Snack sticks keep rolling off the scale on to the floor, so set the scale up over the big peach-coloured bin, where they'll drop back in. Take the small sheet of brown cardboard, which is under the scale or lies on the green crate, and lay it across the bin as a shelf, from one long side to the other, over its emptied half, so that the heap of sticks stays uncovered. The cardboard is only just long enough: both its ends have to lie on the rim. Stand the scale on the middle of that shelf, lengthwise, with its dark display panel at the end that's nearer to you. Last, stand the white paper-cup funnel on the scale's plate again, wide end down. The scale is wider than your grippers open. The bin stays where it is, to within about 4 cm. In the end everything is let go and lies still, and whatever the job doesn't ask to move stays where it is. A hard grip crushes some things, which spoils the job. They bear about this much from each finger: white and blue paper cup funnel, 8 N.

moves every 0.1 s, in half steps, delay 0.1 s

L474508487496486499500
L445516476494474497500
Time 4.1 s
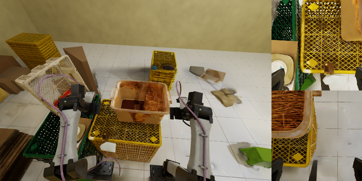C548 R570647338501588548600501496090 L435648345502588547600500495090

L444516474492472497500
L439516467492468497500
L440514463492466497500
L447514464492470497500
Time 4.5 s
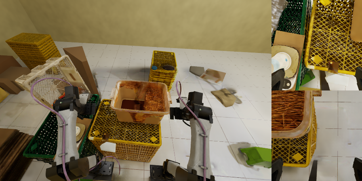C548 R570647338501588548600501496090 L425650342496590544599499510090

L444516460491468496495
L440518459491466494495
L448518462491470494500
L446522462489468494500
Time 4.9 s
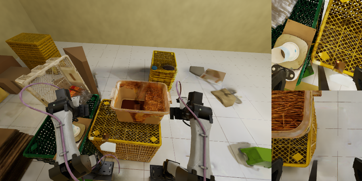C548 R570647338501588548600501496090 L414653338489591540596499528086

L442524461489466494500
L449524467489470494500
L443528466487468492500
L441530467487466492500
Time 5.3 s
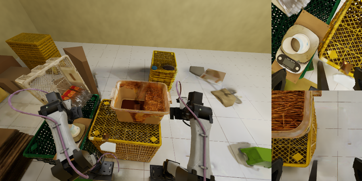C548 R570647338501588548600501496090 L405655333485593534590499544086

L452524473491472492500
L450524475491470492495
L445526476491468494495
L437530479489466492500
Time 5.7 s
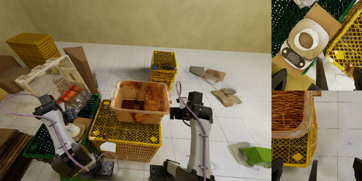C548 R570647338501588548600501496090 L397659329483595527582498557083

L440530483491468492500
L445524488493470495500
L445516490496472497500
L444516494496472497500
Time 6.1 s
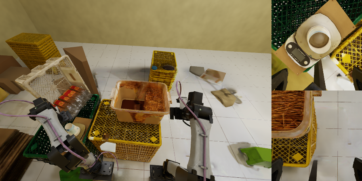C548 R570647338501588548600501496090 L388666326485597518572498569082

L442520496495472495500
L441524498495472495500
L443526498493472495500
L439534499493468493500
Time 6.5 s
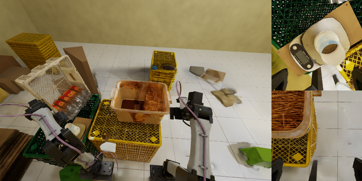C548 R570647338501588548600501496090 L380671326486598513562498578082

L432540504492466490500
L434540505492466490500
L438548505492464488500
L444552506490462486500
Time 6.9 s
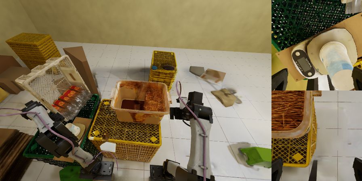C548 R570647338501588548600501496090 L370679327491599506550499587082

L457542504492466486500
L469548505493466484491
L481546503493468482491
L485544505493470482495
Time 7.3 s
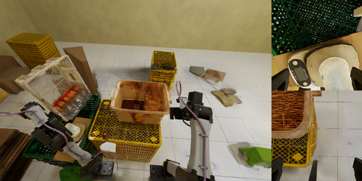C548 R570647338501588548600501496090 L362688330496600502536500593076

L491530503495478485500
L500524498495480485494
L507518497497480485494
L506520499497482485500
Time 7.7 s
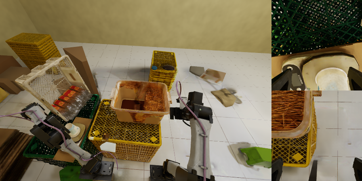C548 R570647338501588548600501496090 L360694331500600499526500596070

L506522499497484485500
L507520497497486485500
L507516497497486485500
L507516497496486487500
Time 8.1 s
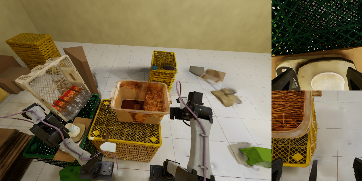C548 R570647338501588548600501496090 L359698332504600499520500598068

L509516497496486487500
L509512494496490487500
L509506494496492489500
L509502494495494491500
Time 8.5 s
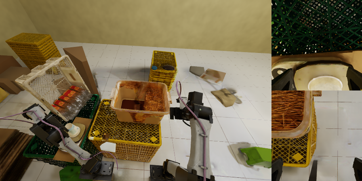C548 R570647338501588548600501496090 L359700333506600499516500599068

L510500492495496491500
L510500492495496491500
L510500492495496491500
L510500492497496491500
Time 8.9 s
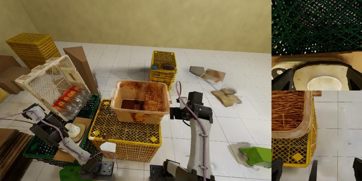C548 R570647338501588548600501496090 L359700333507600498515501599068

L510500492497498493500
L505500495
hold
hold
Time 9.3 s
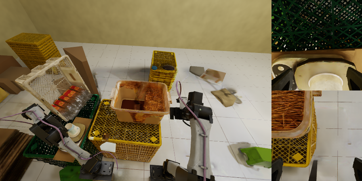C548 R570647338501588548600501496090 L360700332511599497514502599068

hold
hold
L503530505499500492500
L507558507499500486500
L507564507499500484500
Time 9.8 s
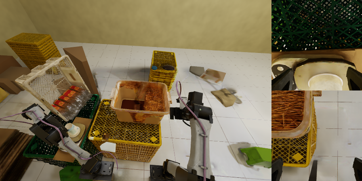C548 R570647338501588548600501496090 L360702332513599496514502599068

L507572507499500484500
L505572509501500484500
L505568509502500488500
L503564507502502490500
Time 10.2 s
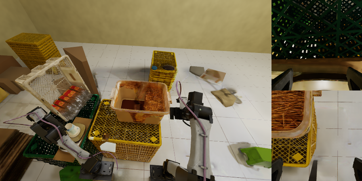C548 R570647338501588548600501496090 L362713333523597494513503599068

L506542503
L512530500
L523520494
L530512491
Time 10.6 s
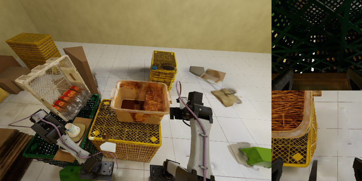C548 R570647338501588548600501496090 L363720333527596494513503599068

L537502488
L549502478
L556500473
L567500467497504495500
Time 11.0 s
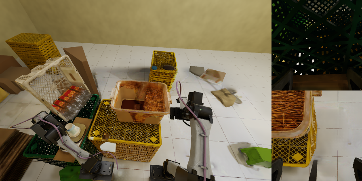C548 R570647338501588548600501496090 L366721331523597497512500599068

L573500464495506493500
L578500463495506493500
L562498472495506493500
L548498480495506491500
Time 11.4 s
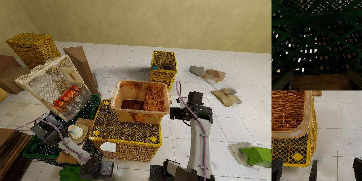C548 R570647338501588548600501496090 L372721327522597498512500599068

L518468481499510496500
L503438474504514501500
L492408466509522508500
L485382461516528515500
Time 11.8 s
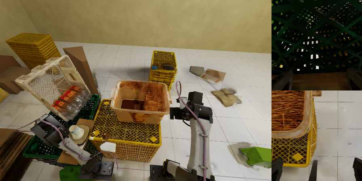C548 R570647338501588548600501496090 L373719326523597497515499599068

L484384465520532524500
L493402468522536526500
L505420470522538526505
L518436467522540526505
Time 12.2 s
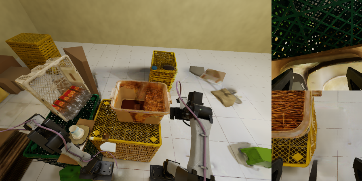C548 R570647338501588548600501496090 L370703320512599505526492596068

L516440468525542529506
L511436473531542534500
L507436481532544536500
L509440485532544536500
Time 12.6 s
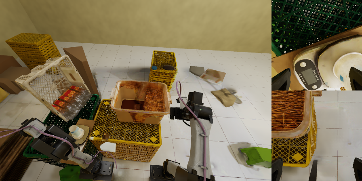C548 R570647338501588548600501496090 L373694314503599515542485590074

L514446490532546536505
L519450493532546536505
L524454500532546538505
L528454505532546538500
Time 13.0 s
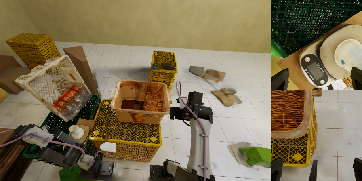C548 R570647338501588548600501496090 L376687309494596529558480579079

L532458512533546540500
L534462514533544540500
L541468521533544540505
L544470526535546541505
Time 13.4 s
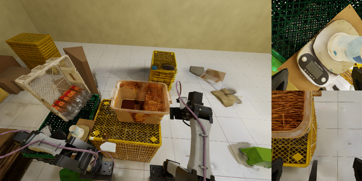C548 R570647338501588548600501496090 L382682308486589543574480565082

L547472531535546543500
L551474531535544543500
L549476533533542542500
L543478530532538538500
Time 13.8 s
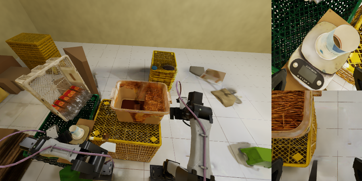C548 R570647338501588548600501496090 L391680310483580558586483548085

L534480528529534534500
L520482524522526526500
L517484521518522526505
L515486519516520523505
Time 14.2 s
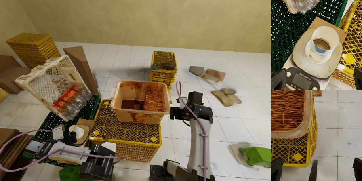C548 R570647338501588548600501496090 L396678312484572568593488535086

L518488515516518523500
L518486515516518523500
L518488515517516521500
L518488515517518521500
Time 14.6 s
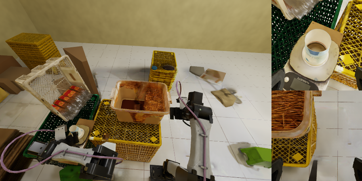C548 R570647338501588548600501496090 L399678314484568572595491530089

L514490515515516519500
L508490512511512518500
L504492511509510516500
L503492509508508514500
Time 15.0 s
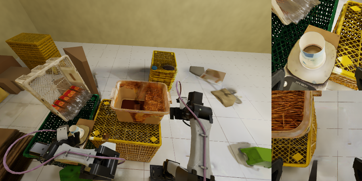C548 R570647338501588548600501496090 L401677314484565575596494525089

L501492508508508512500
L501494508508506512500
L501494508506504509500
L499494506505504509500
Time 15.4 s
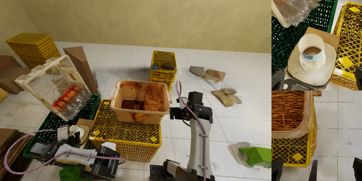C548 R570647338501588548600501496090 L401677315484562576597496523089

L497496504503502505500
hold
hold
hold
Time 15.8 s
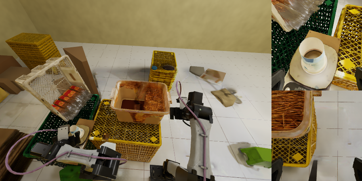C548 R570647338501588548600501496090 L401676316483560578598499522089

hold
L489526514
L479548529
L476548530
L464546530498494502500
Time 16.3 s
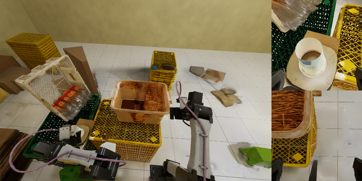C548 R570647338501588548600501496090 L401680318486560579598497519089

L456538531497492506500
L461534528497492508500
L463528526499490508495
L466522522499490508495
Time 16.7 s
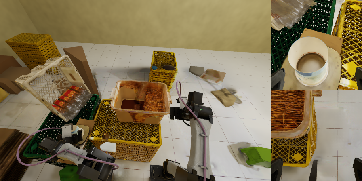C548 R570647338501588548600501496090 L399688323488561579598495518089

L470518521499490506500
L473516517497492506500
L475512514497492506500
L479512513497492506500
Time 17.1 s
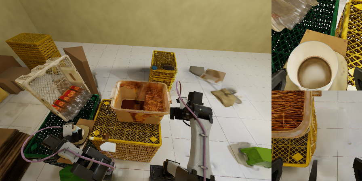C548 R570647338501588548600501496090 L397692327487560579598497519085

L481512513497492504500
L484514511497492504500
L482512509497492504500
L483508505497492504495
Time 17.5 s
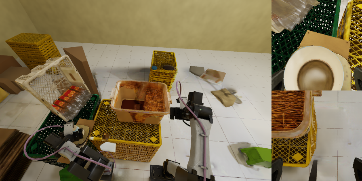C548 R570647338501588548600501496090 L396694329486560579598497519085

L484502501498492502495
L486502500498494502495
L488502500498494502495
L490502498498494502495
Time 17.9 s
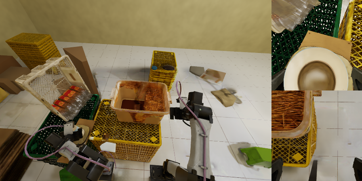C548 R570647338501588548600501496090 L395694329485560579598498520079

L490500498498494502500
L494500499
hold
hold
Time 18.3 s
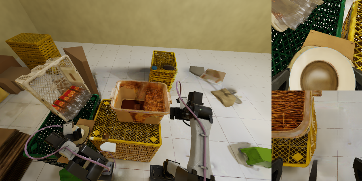C548 R570647338501588548600501496090 L394695329483561577597498523076

L500498500500500502495
L500498500500502502495
L502498500500502500495
L502498500500502500495
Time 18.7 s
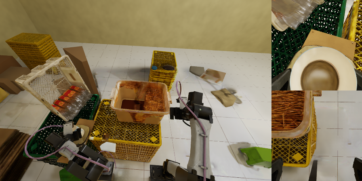C548 R570647338501588548600501496090 L394695329483561577597498523071

L502498500500502500495
L500496500500502500495
L500498500500502500495
L500498500500502500495
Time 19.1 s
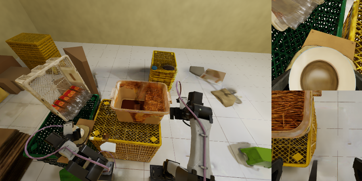C548 R570647338501588548600501496090 L394695329483561577597498523064

L500496502502502500495
L500496502502500500495
L500498502500500500495
L500496502500500500509
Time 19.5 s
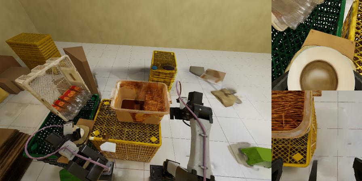C548 R570647338501588548600501496090 L394695329483561577597499523062

hold
hold
hold
hold
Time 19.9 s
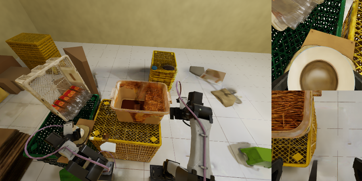C548 R570647338501588548600501496090 L394695329483561577597498523062

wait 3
R471504491501498506500 L500476500
R442508482502496513500 L498452500
R419510475503494517500 L498432500
R436500481505496515500 L500450498
R436498483505498517500 L494466487499494496500
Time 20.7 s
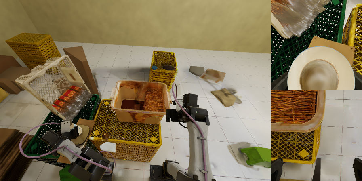C548 R563649335496588547600505500090 L392686330481560578597501523062

R430502483505498519500 L486474477497490491500
R410508480504496521500 L473462471497488493500
R433502486505500517500 L475466479499490496500
R437498489507502518500 L470474476499490494500
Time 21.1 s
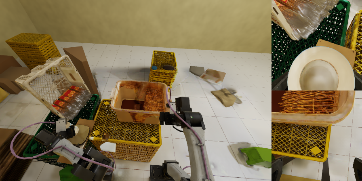C548 R551651331487588546599512504090 L389678327477560577596501528062

R433500490507502519500 L463482469497486491500
R416504483506498521500 L444474460497480493500
R441498490507502518500 L458478472499486496500
R443496492507506518500 L458478472500486498500
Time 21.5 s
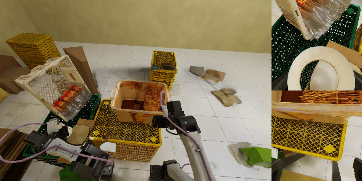C548 R540652327478586546598520509090 L381673323471560574593500537062

R436500493507504518500 L455482470499484496500
R417504487507500519500 L440474463499480496500
R442498494507504518500 L454480474501486496500
R443496498507508518500 L450486471499482496500
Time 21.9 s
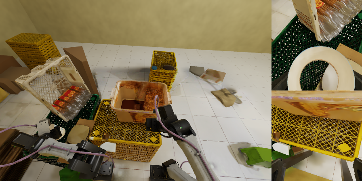C548 R528654323470584544595527513090 L373668319464560572590500544062

R437498499507508518500 L447490466499478494500
R418504494507502519500 L430484457499472494500
R441500500505506517500 L445488466499478496500
R442498506505508517500 L444490464499476496500
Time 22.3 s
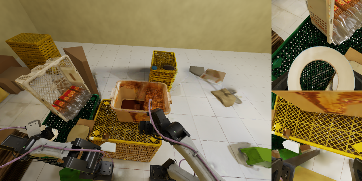C548 R518657320463582543593534515090 L364664314458560568585500552062

R434500507505508519500 L438494463499474496500
R415510499505504519500 L421490453499468496500
R436506505503504515500 L438494463498474498500
R435504509503506517500 L436492462498472498500
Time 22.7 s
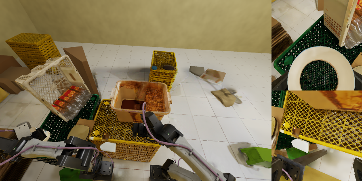C548 R508659317457580541590540516090 L355661310452561563579499561062

R429504510503506519500 L430490459498470500500
R414512503503504519500 L413484452498466500500
R434508505501504514500 L432492459498472500500
R433506508501506516500 L458498472500480500500
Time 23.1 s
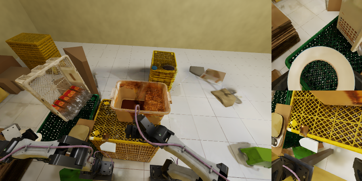C548 R497663316453579539588545516090 L346659305445561557571498571062

R427506511501506518500 L481504482500488500500
R412516505498502520500 L486504487500492502500
R432512506501502516500 L486506487498492502500
R430510508499504516500 L486506487498494502500
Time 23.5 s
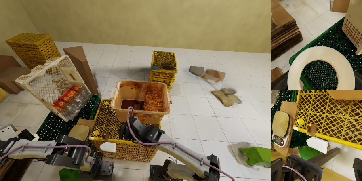C548 R487667315449578536586550514090 L343658304443561555568498573062

R422508506499502518500 L490506490
R408516506497500520500 L493508493
R428506507499502518500 L496506497
R424502505498502520500 L498506500
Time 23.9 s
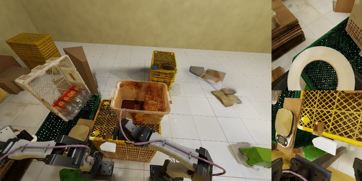C548 R477672315446577534584553513090 L342658302441561553566499575062

R416504501497500520500 L500504500
R403514499492498521500 L502504500
R420504502495498519500
R416490503496498524500
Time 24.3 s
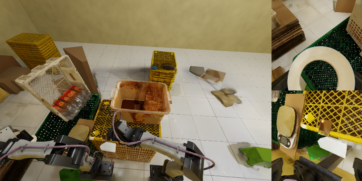C548 R468678314444577530582556510090 L341659302441561552566499575062

R406484504497498526500
R392492501495496526500
R414494501496498522500
R415494499496498522500
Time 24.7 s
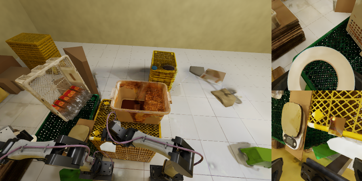C548 R457682314440575526579561509090 L341659302441561552566499575062

R409492500496498524500
R392498501493496525500
R415496499496496522500
R419500500494498521500
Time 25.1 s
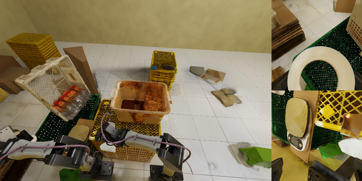C548 R447687314436573523576565507090 L341659302441561552566499575062

R414502501492500521500
R398510502492500523500
R421506500495500519500
R425510499493502519500
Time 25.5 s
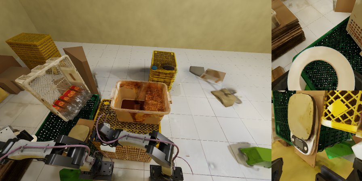C548 R437692314432571519573568504090 L341659302441561552566499575062

R422514502491504519500
R411520507490506521500
R428518504491504517500
R439514501491504517500
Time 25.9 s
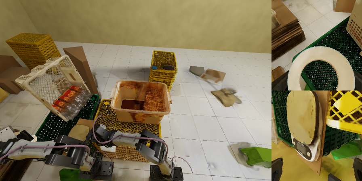C548 R428699315430570517570571498090 L341659302441561552566499575062

R443502502493504517500
R440500504495504517500
R447502501495502515500
R454502498496502513500
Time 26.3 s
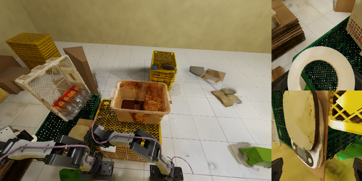C548 R423703315429568516568573493090 L341659302441561552566499575062

R460500499498500512500
R462496499498500512500
R462494499500500512500
R462496499498500510500
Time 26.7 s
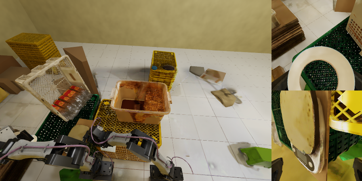C548 R420706315428568516567574490090 L342659302441562552566499575062

R464498500498500510500
R468496498500500510500
R474494497501500508500
R478490498501498508500
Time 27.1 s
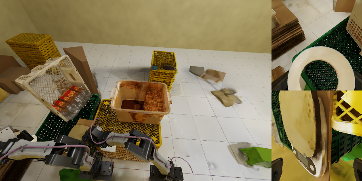C548 R418707316427567515566574489090 L342659302441562552566499575062

R478488498503498509500
R478488498503498509500
R478490498503498509500
R482490499501500506500
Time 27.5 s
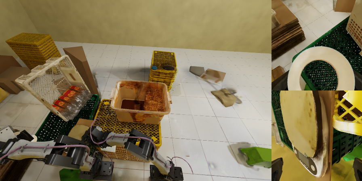C548 R417707315426566515565575489090 L342659302441562552566499575062

R488492498
R494496499
hold
hold
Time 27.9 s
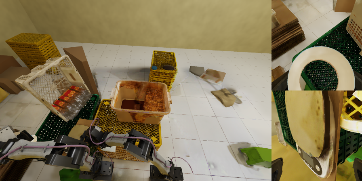C548 R415706315425564515563577489090 L342659302441562552566499575062

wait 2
R487518496504502499500
R472536489506506499500
R460548485508508499500
R460552487509510497500
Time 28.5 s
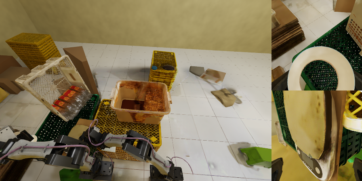C548 R412709313425564516563577490090 L342659302441562553566499575062

R461538503508510501500
R462522520507510505500
R465514528507510507500
R465516528505508507500
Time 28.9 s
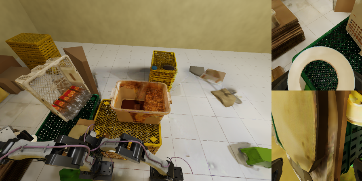C548 R405717311425564518563577491090 L342659302441562553566499575062

R476510522503506505500
R487502516504506503500
R498496514
R498490514
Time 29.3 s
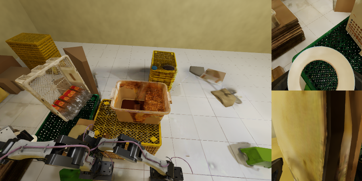C548 R400719313424561519561579490090 L342659302441562553566499575062

R498484512502504500495
R500480510502504500495
R506478509503504505491
R509472508504504511493
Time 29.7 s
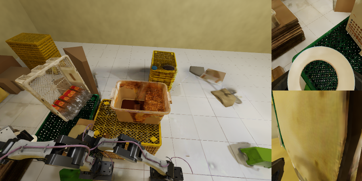C548 R399717313423560520560580491085 L342659302441562553566499575062

R509462508506504523489
R508450510506504534492
R504432511508504544489
R502420511509502550492
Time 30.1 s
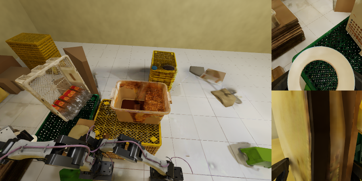C548 R401719313419555521554583491072 L342659302441562553566499575062

R498414512511502555488
R498408512510502559492
R494416511508502548489
R494428509506500536493
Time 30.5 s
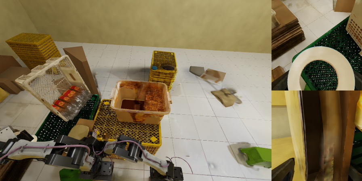C548 R403717312411540523539592493058 L342659302441562553566499575062

R492440511505500527488
R496452511506500523491
R498460512505502519460
R500468512505502515460
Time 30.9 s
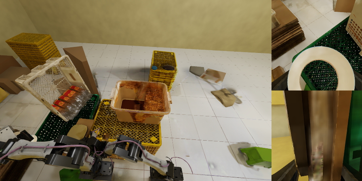C548 R402713312408533522532595494044 L342659302441562553566499575062

R502468513503502515460
R502468513504502513460
R502466513504502513460
R502466513504502513490
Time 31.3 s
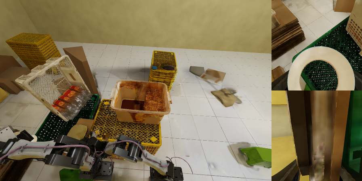C548 R402714312408532522531595494042 L342659302441562553566499575062

R502468513504502513490
R500466512504502513490
R498468512504502511490
R496468511504502511490
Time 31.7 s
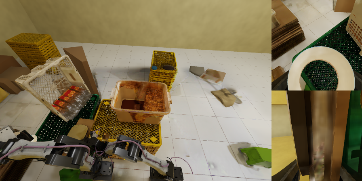C548 R402714312407531522530595494042 L342659302441562553566499575062

R494468509502502511490
R494468509502502511490
R495470507503502509490
R493472503505502509490
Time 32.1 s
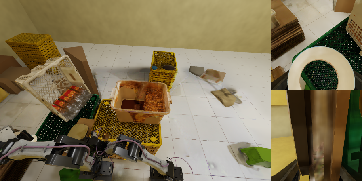C548 R403713313407530523529595493042 L342659302441562553566499575062

R492472499505500507490
R492476497503500507490
R494480497
R494482497
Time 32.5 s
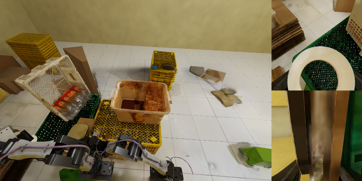C548 R402712313407528523528596494041 L342659302441562553566499575062

R496482499
R496484499
R496486501
R496486499
R496486501
R496486499
R498488502
R498490500
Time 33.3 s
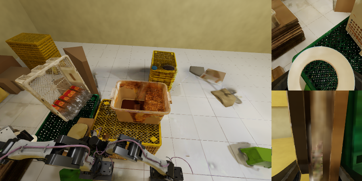C548 R402711314407527524527596494040 L342659302441562553566499575062

R498492502
R498496500
hold
hold
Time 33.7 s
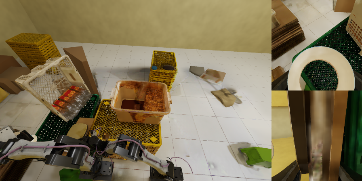C548 R402710314407527524526596494040 L342659302441562553566499575062

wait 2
R498484502502500502490
R499470504503500507490
R499454506503500509490
R501442508502500511490
R502434511502498513490
R507434516502498513490
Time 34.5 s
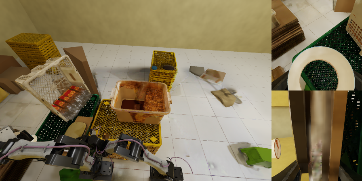C548 R401703314406522524522597495040 L342659302441562553566499575062

R511440520502498511490
R514444523500500510490
R512470514499498506490
R509492504
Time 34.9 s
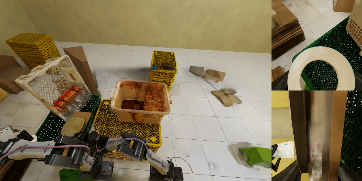C548 R402691318405515526514599497040 L342659302441562553566499575062

R507514495
R506524491497496495490
R507524493497496495490
R507524493497496495490
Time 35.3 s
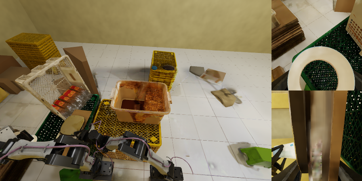C548 R402688319404513526513599498040 L342659302441562553566499575062

R507522495
R505516497
R502508500
R502506502
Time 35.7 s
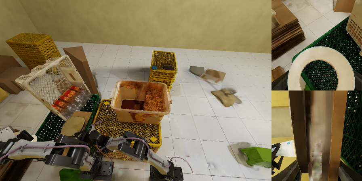C548 R402690317404515524514599497039 L342659302441562553566499575062

R502506502
R501506504
R500504502
hold
hold
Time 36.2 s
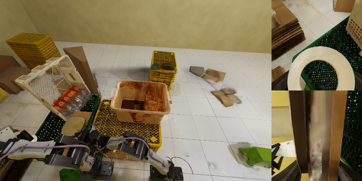C548 R403691318404515524515599497039 L342659302441562553566499575062

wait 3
R509466508
R518428513502502500490
R525392519502504500490
R531362522
R532352524
R537366523502502498490
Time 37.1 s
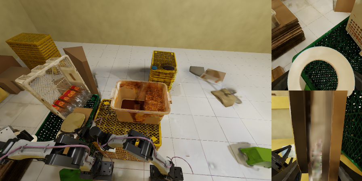C548 R406677321404513526513599497039 L342659302441562553566499575062

R541390523501502494490
R544406526500502490490
R551408531500500490490
R558400537499500492490
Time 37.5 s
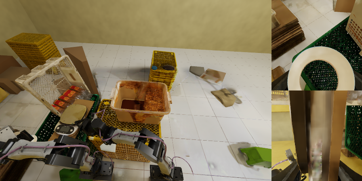C548 R413659326405512529511599497039 L342659302441562553566499575062

R570394541501498494490
R577390544
R584394543505496497490
R584402541505496497490
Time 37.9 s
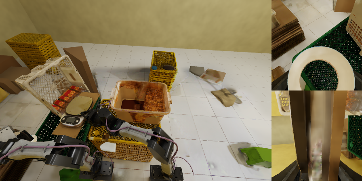C548 R424645335406513531512599495039 L342659302441562553566499575062

R579422534503494494490
R572438529501492494490
R562452519501490494490
R562464519501490494490
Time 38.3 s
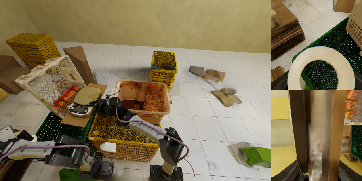C548 R437634344406512533511599496039 L342659302441562553566499575062

R566466520501490494490
R562466517503490496490
R568468520505490497490
R569474520505488497490
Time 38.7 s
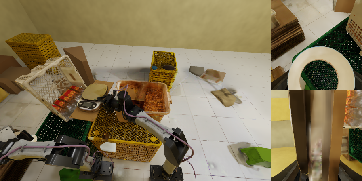C548 R447631351406513533512599494039 L342659302441562553566499575062

R568480518505486497490
R569490520503486496490
R570498519501486496490
R568504516501486496490
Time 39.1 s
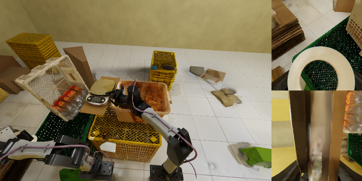C548 R459629359406512532511599496039 L342659302441562553566499575062

R569508514499486496490
R571510515499486496490
R567514514497484493490
R569520514497484493490
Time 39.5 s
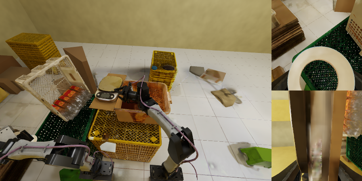C548 R472628366406510532510599498039 L342659302441562553566499575062

R566526516495484493490
R556526514495484495490
R554536518493484495490
R555546524493482495490
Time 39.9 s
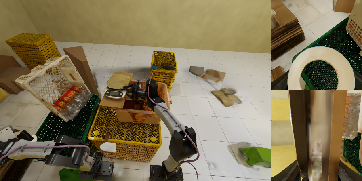C548 R484628371405510531511599500039 L342659302441562553566499575062

R541548521491482496490
R541554521489484496490
R534552514489484496490
R531548510491484496490
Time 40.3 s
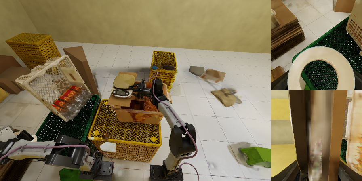C548 R493633377405510529511599501039 L342659302441562553566499575062

R520538503490486498490
R516536501488486498490
R513536498488486498490
R512538500488486498490
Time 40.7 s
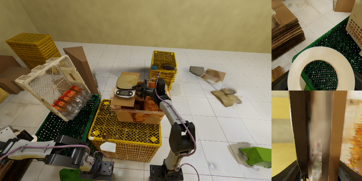C548 R498636379404510527512599502039 L342659302441562553566499575062

R514540502486488498490
R512538502484488497490
R510536500484488499490
R509536497484488499490
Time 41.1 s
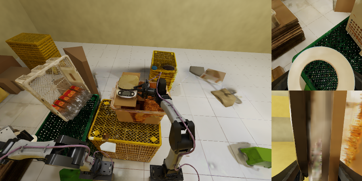C548 R501638381404511526512599504039 L342659302441562553566499575062

R509536495484488499490
R505536495484488499490
R501532494482488499490
R497530491482488499490
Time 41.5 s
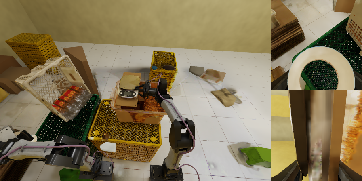C548 R503639381404511526512599505039 L342659302441562553566499575062

R495526491482488501490
R496526489482490501490
R495526491482490501490
R497526491482492499490
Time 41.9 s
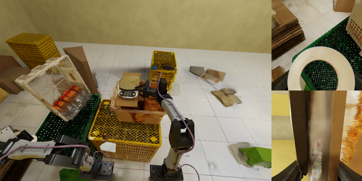C548 R503640381404511524512599504039 L342659302441562553566499575062

R499522492484494499490
R499516492486496500490
R499510492490498500490
R501506496
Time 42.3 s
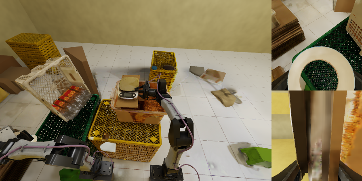C548 R502642381403512521512599499039 L342659302441562553566499575062

hold
hold
hold
hold
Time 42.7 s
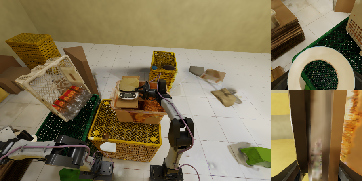C548 R502643380403513520512599497039 L342659302441562553566499575062

hold
R498518502
R497534504502500502490
R495544503 L522486516500506500500
R495550503501502504490 L543472530500512500500
R495544503 L563458544500520500500
R496526501 L554466538500518500500
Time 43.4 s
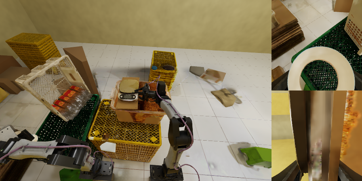C548 R502648380403512520511599497039 L344657304442561553567499574062

R495516503506502503490 L554466540500520498500
R496514501506502501490 L555462542500520498500
R496520501 L566452550500524500500
R496520499 L554456540500520502500
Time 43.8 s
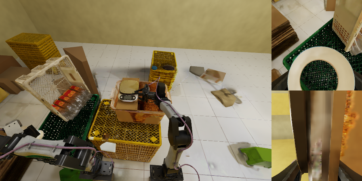C548 R502650381403510521510599498039 L353653309448562558573498568062

R496520499 L556456538500520502500
R496522499 L558460539500520500500
R496522499 L569456549500524498500
R496520501 L555462536500518500500
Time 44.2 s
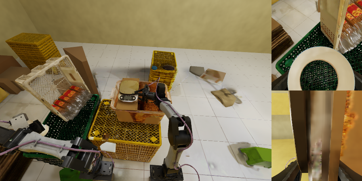C548 R502651381403510521510599499039 L361647315453561563579499561062

R496520501500500500514 L556460536500518500500
R496518499500500500505 L560462537500520500500
R496516499 L571458547498522498500
R496520499 L553464534500516500500
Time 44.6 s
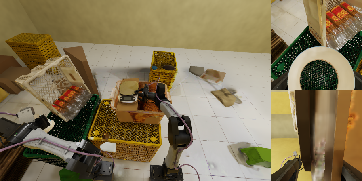C548 R502651381402509520509600501046 L370641321459561568585499553062

R496524501494504499508 L555466532500516500500
R498526502492504499508 L559470533498516498500
R500526502492504499505 L572466543498520498500
R501520504492504499510 L577462546498520500500
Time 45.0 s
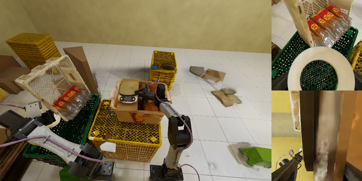C548 R502651380402509520509600502051 L379636328466560572590499543062

R499516504494504499510 L578466540498516500500
R501512506496504499505 L575470538498514498500
R501510506496504499510 L573474537496512497500
R501510506496504497509 L571476537496510497500
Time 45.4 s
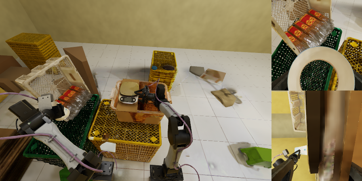C548 R502653380402509520509600500063 L392630336476560576595500530062

R501510504496504497505 L570478539496510497500
R503512505494504497500 L569480537498508500500
R506512503494504497500 L567482536498508500500
R506512501 L567482536498508500500
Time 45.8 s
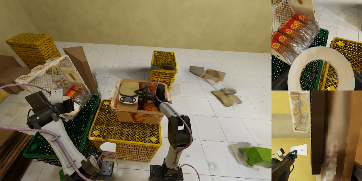C548 R502653381403509521509600501070 L406628344486561578598499519062

R504510501 L538484525
R519508495496502499500 L538486525500500502500
R534504492498504500500 L543490532498502500500
R551504489498506500500 L562490541500508502500
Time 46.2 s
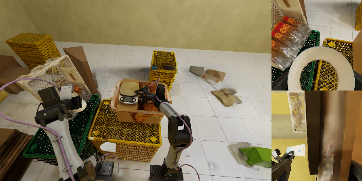C548 R503654381403510522510600500070 L416626348491561578599499512062

R541496487 L539488533
R536476478502504498500 L536490537502500502500
R534462469503504496500 L539486543502500502500
R541456465501508496500 L560484553502506502500
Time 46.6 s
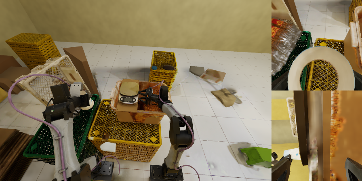C548 R510655381404511527511599497070 L427626352497562578600499505062

R534466471501506496500 L537484543
R530462471497510493500 L535484543504500503500
R524456470494514489500 L543484546506502503500
R528440466494520487500 L564480554506508501500
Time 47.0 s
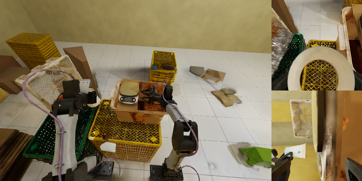C548 R514650378406513531513599498070 L436626358502563577600499498062

R525442474498518487500 L543484544506504501500
R527434472498520487500 L541482546506502501500
R530436467496524487500 L548482549506502503500
R535434462493526484500 L561480556506506503500
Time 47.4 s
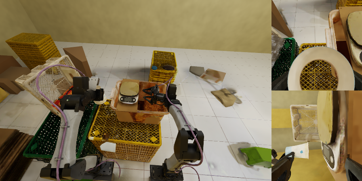C548 R518642374410518539518598495070 L446625363508563577600499491062

R530440467496522487500 L548484547506504501500
R526444470498518489500 L533488540506502501500
R523460472494518491500 L530486536
R523466472492516490500 L532482536506502501500
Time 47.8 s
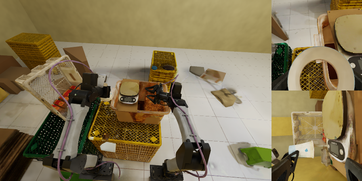C548 R521633370415523548522597492070 L455625368513563576599499485062

R521462473495516491500 L532484536
R519462473499512492500 L523488532504500501500
R516468477499510494500 L517490527
R514472478499510494500 L516490525504498501500
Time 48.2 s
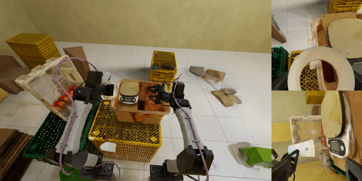C548 R523629367419528552525596488070 L460624371515563576598499481062

R514472480501508496500 L516492525504500501500
R512470478501508496500 L516492525
R512466480503508496500 L518494526
R511468482503506496500 L514492523
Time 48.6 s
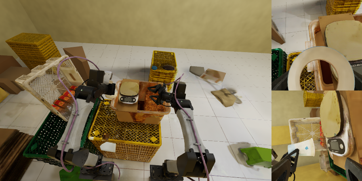C548 R525628366422530554526595485070 L462623372516563576598499480062

R509474483 L507492518
R506480487 L501492516504496503500
R504482487 L501492516504496503500
R504482489 L501494516
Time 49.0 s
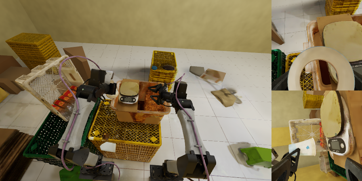C548 R525626366423531556527595484070 L464623373517563576598499479062

R504480489 L501496516
R504480489 L502498513
R503486492 L501496508
R503494496 L499494504
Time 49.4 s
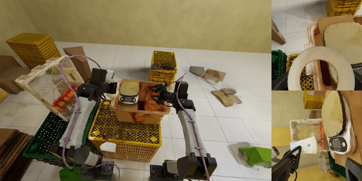C548 R526624364423530556527595485070 L464623374515563576598500480062

L499494504
R500504502
R500504502
R500502502
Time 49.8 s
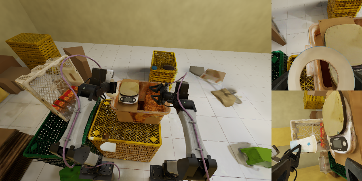C548 R526624364423530557527595486070 L464622375515562577598500481062

R500502502
hold
R500502502
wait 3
L523502516500504500500
L549504535500508500500
L560506541500510500500
L563510546500510500500
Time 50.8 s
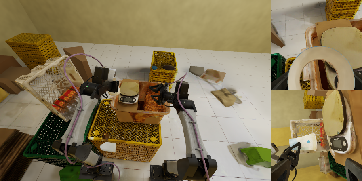C548 R526624364423530557527595486070 L468622378517561577598500478062

L561506547500510500500
L555500542502508500500
L559502545502508500500
L561508543500508500500
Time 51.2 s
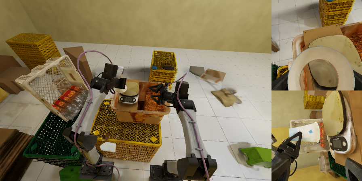C548 R526624364423530557527595486070 L479623386523561576596500472062

L552508540500508502500
L547522533498506502500
L540534527495506503500
L533542520495504503500
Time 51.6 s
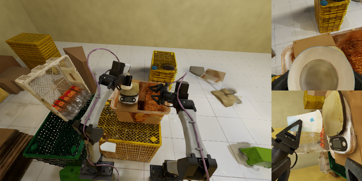C548 R526624364423531557527595486070 L488624393526560575594500467062

L529542521
L518540513
L508542510
L501528504
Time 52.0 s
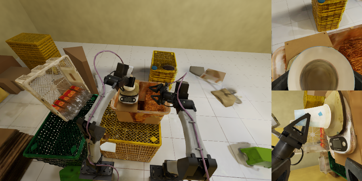C548 R526624364423531557527595486070 L493631396527562574594500465062

L498506498
L497498493502500500514
L495498491500500500505
L494498489
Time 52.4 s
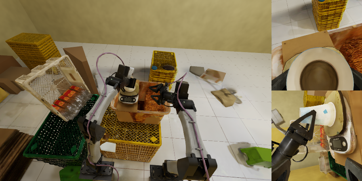C548 R526624364423531557527595486070 L493634398527562574594500466070

L494498489500500500495
L496496489
L495490491
L499488496
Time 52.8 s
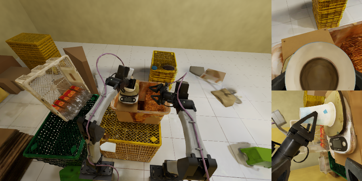C548 R526624364423531557527595486070 L493634397527562573594500466068

L498494498502500500511
L500500500500500500511
L500502500500500500507
hold
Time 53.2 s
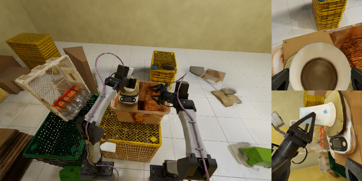C548 R526624364423531557527595486070 L493633396527561574594500466078

hold
hold
L500500500500500500512
L500500500500500500512
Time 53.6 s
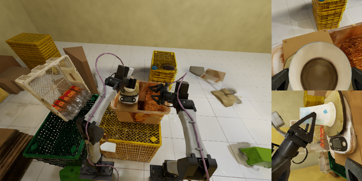C548 R526624364423531557527595486070 L493633396527562574594500466081

L500500500500500500507
hold
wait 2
L490488474
L480474450
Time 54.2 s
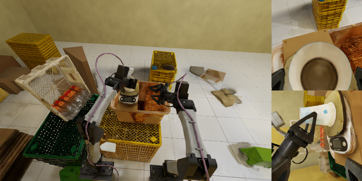C548 R526624364423530557527595486070 L493633396527562574594500466089

L477466437
L470458428
L469466425
L468484429493498503500
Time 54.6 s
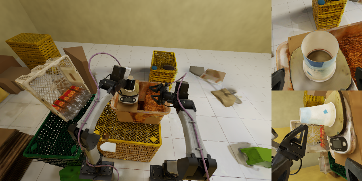C548 R526624364423530557527595486070 L489626387528558576594500466089

L464490431491494505500
L455494431489492504500
L451494432489490504500
L459498446489490504500
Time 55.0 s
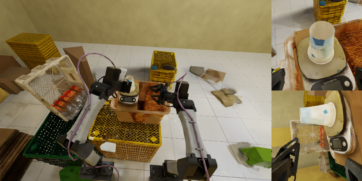C548 R526624364423530557527595486070 L483619376527558577594500467089

L463502455489492504500
L468508464489492504500
L469508470489492504500
L468506472491492505500
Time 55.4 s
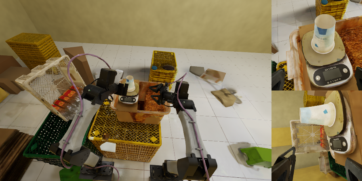C548 R526624364423530557527595486070 L479616368525558577595499470089

L472504477493492503500
L475504479493492503500
L478504484493494503500
L480508486491494503500
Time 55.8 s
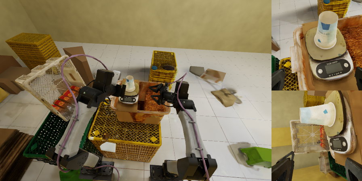C548 R526624364423530557527595486070 L476615364523559578596500472089

L480506488493494503500
L480502486495494503500
L482498489496494501500
L485500493496496501500
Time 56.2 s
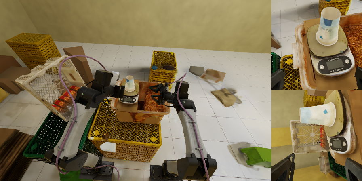C548 R526624364423530557527595486070 L474615362522560577596500473089

L490502498496496501500
L492502501
L494502501
L494502501
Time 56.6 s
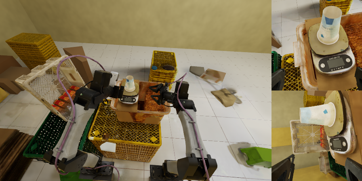C548 R526624364423530557527595486070 L473615361521560577596500474089

L496502501
L497506504
L499506504
L501508506
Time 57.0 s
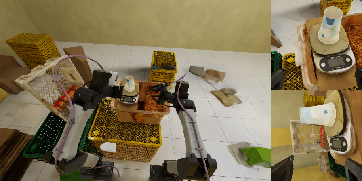C548 R526624364423530557527595486070 L472614361521560577597500474089

L501506506
L501504504
hold
hold
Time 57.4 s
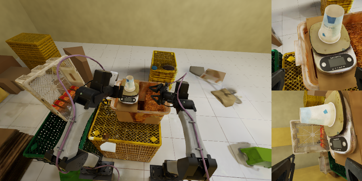C548 R526624364423530557527595486070 L472615362520562576597500475089

hold
hold
hold
hold
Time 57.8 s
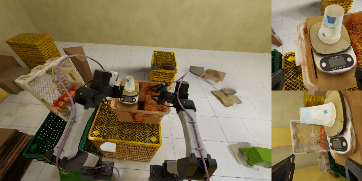C548 R526624364423530557527595486070 L472615362520562576597500475089

hold
hold
hold
hold
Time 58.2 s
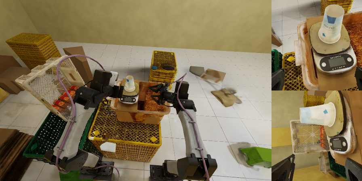C548 R526624364423530557527595486070 L472615362520562576597500475089

hold
hold
hold
hold
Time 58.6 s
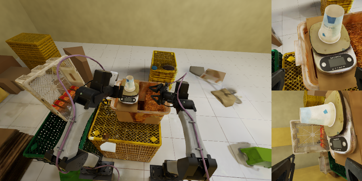C548 R526624364423530557527595486070 L472615362520562576597500475089

done
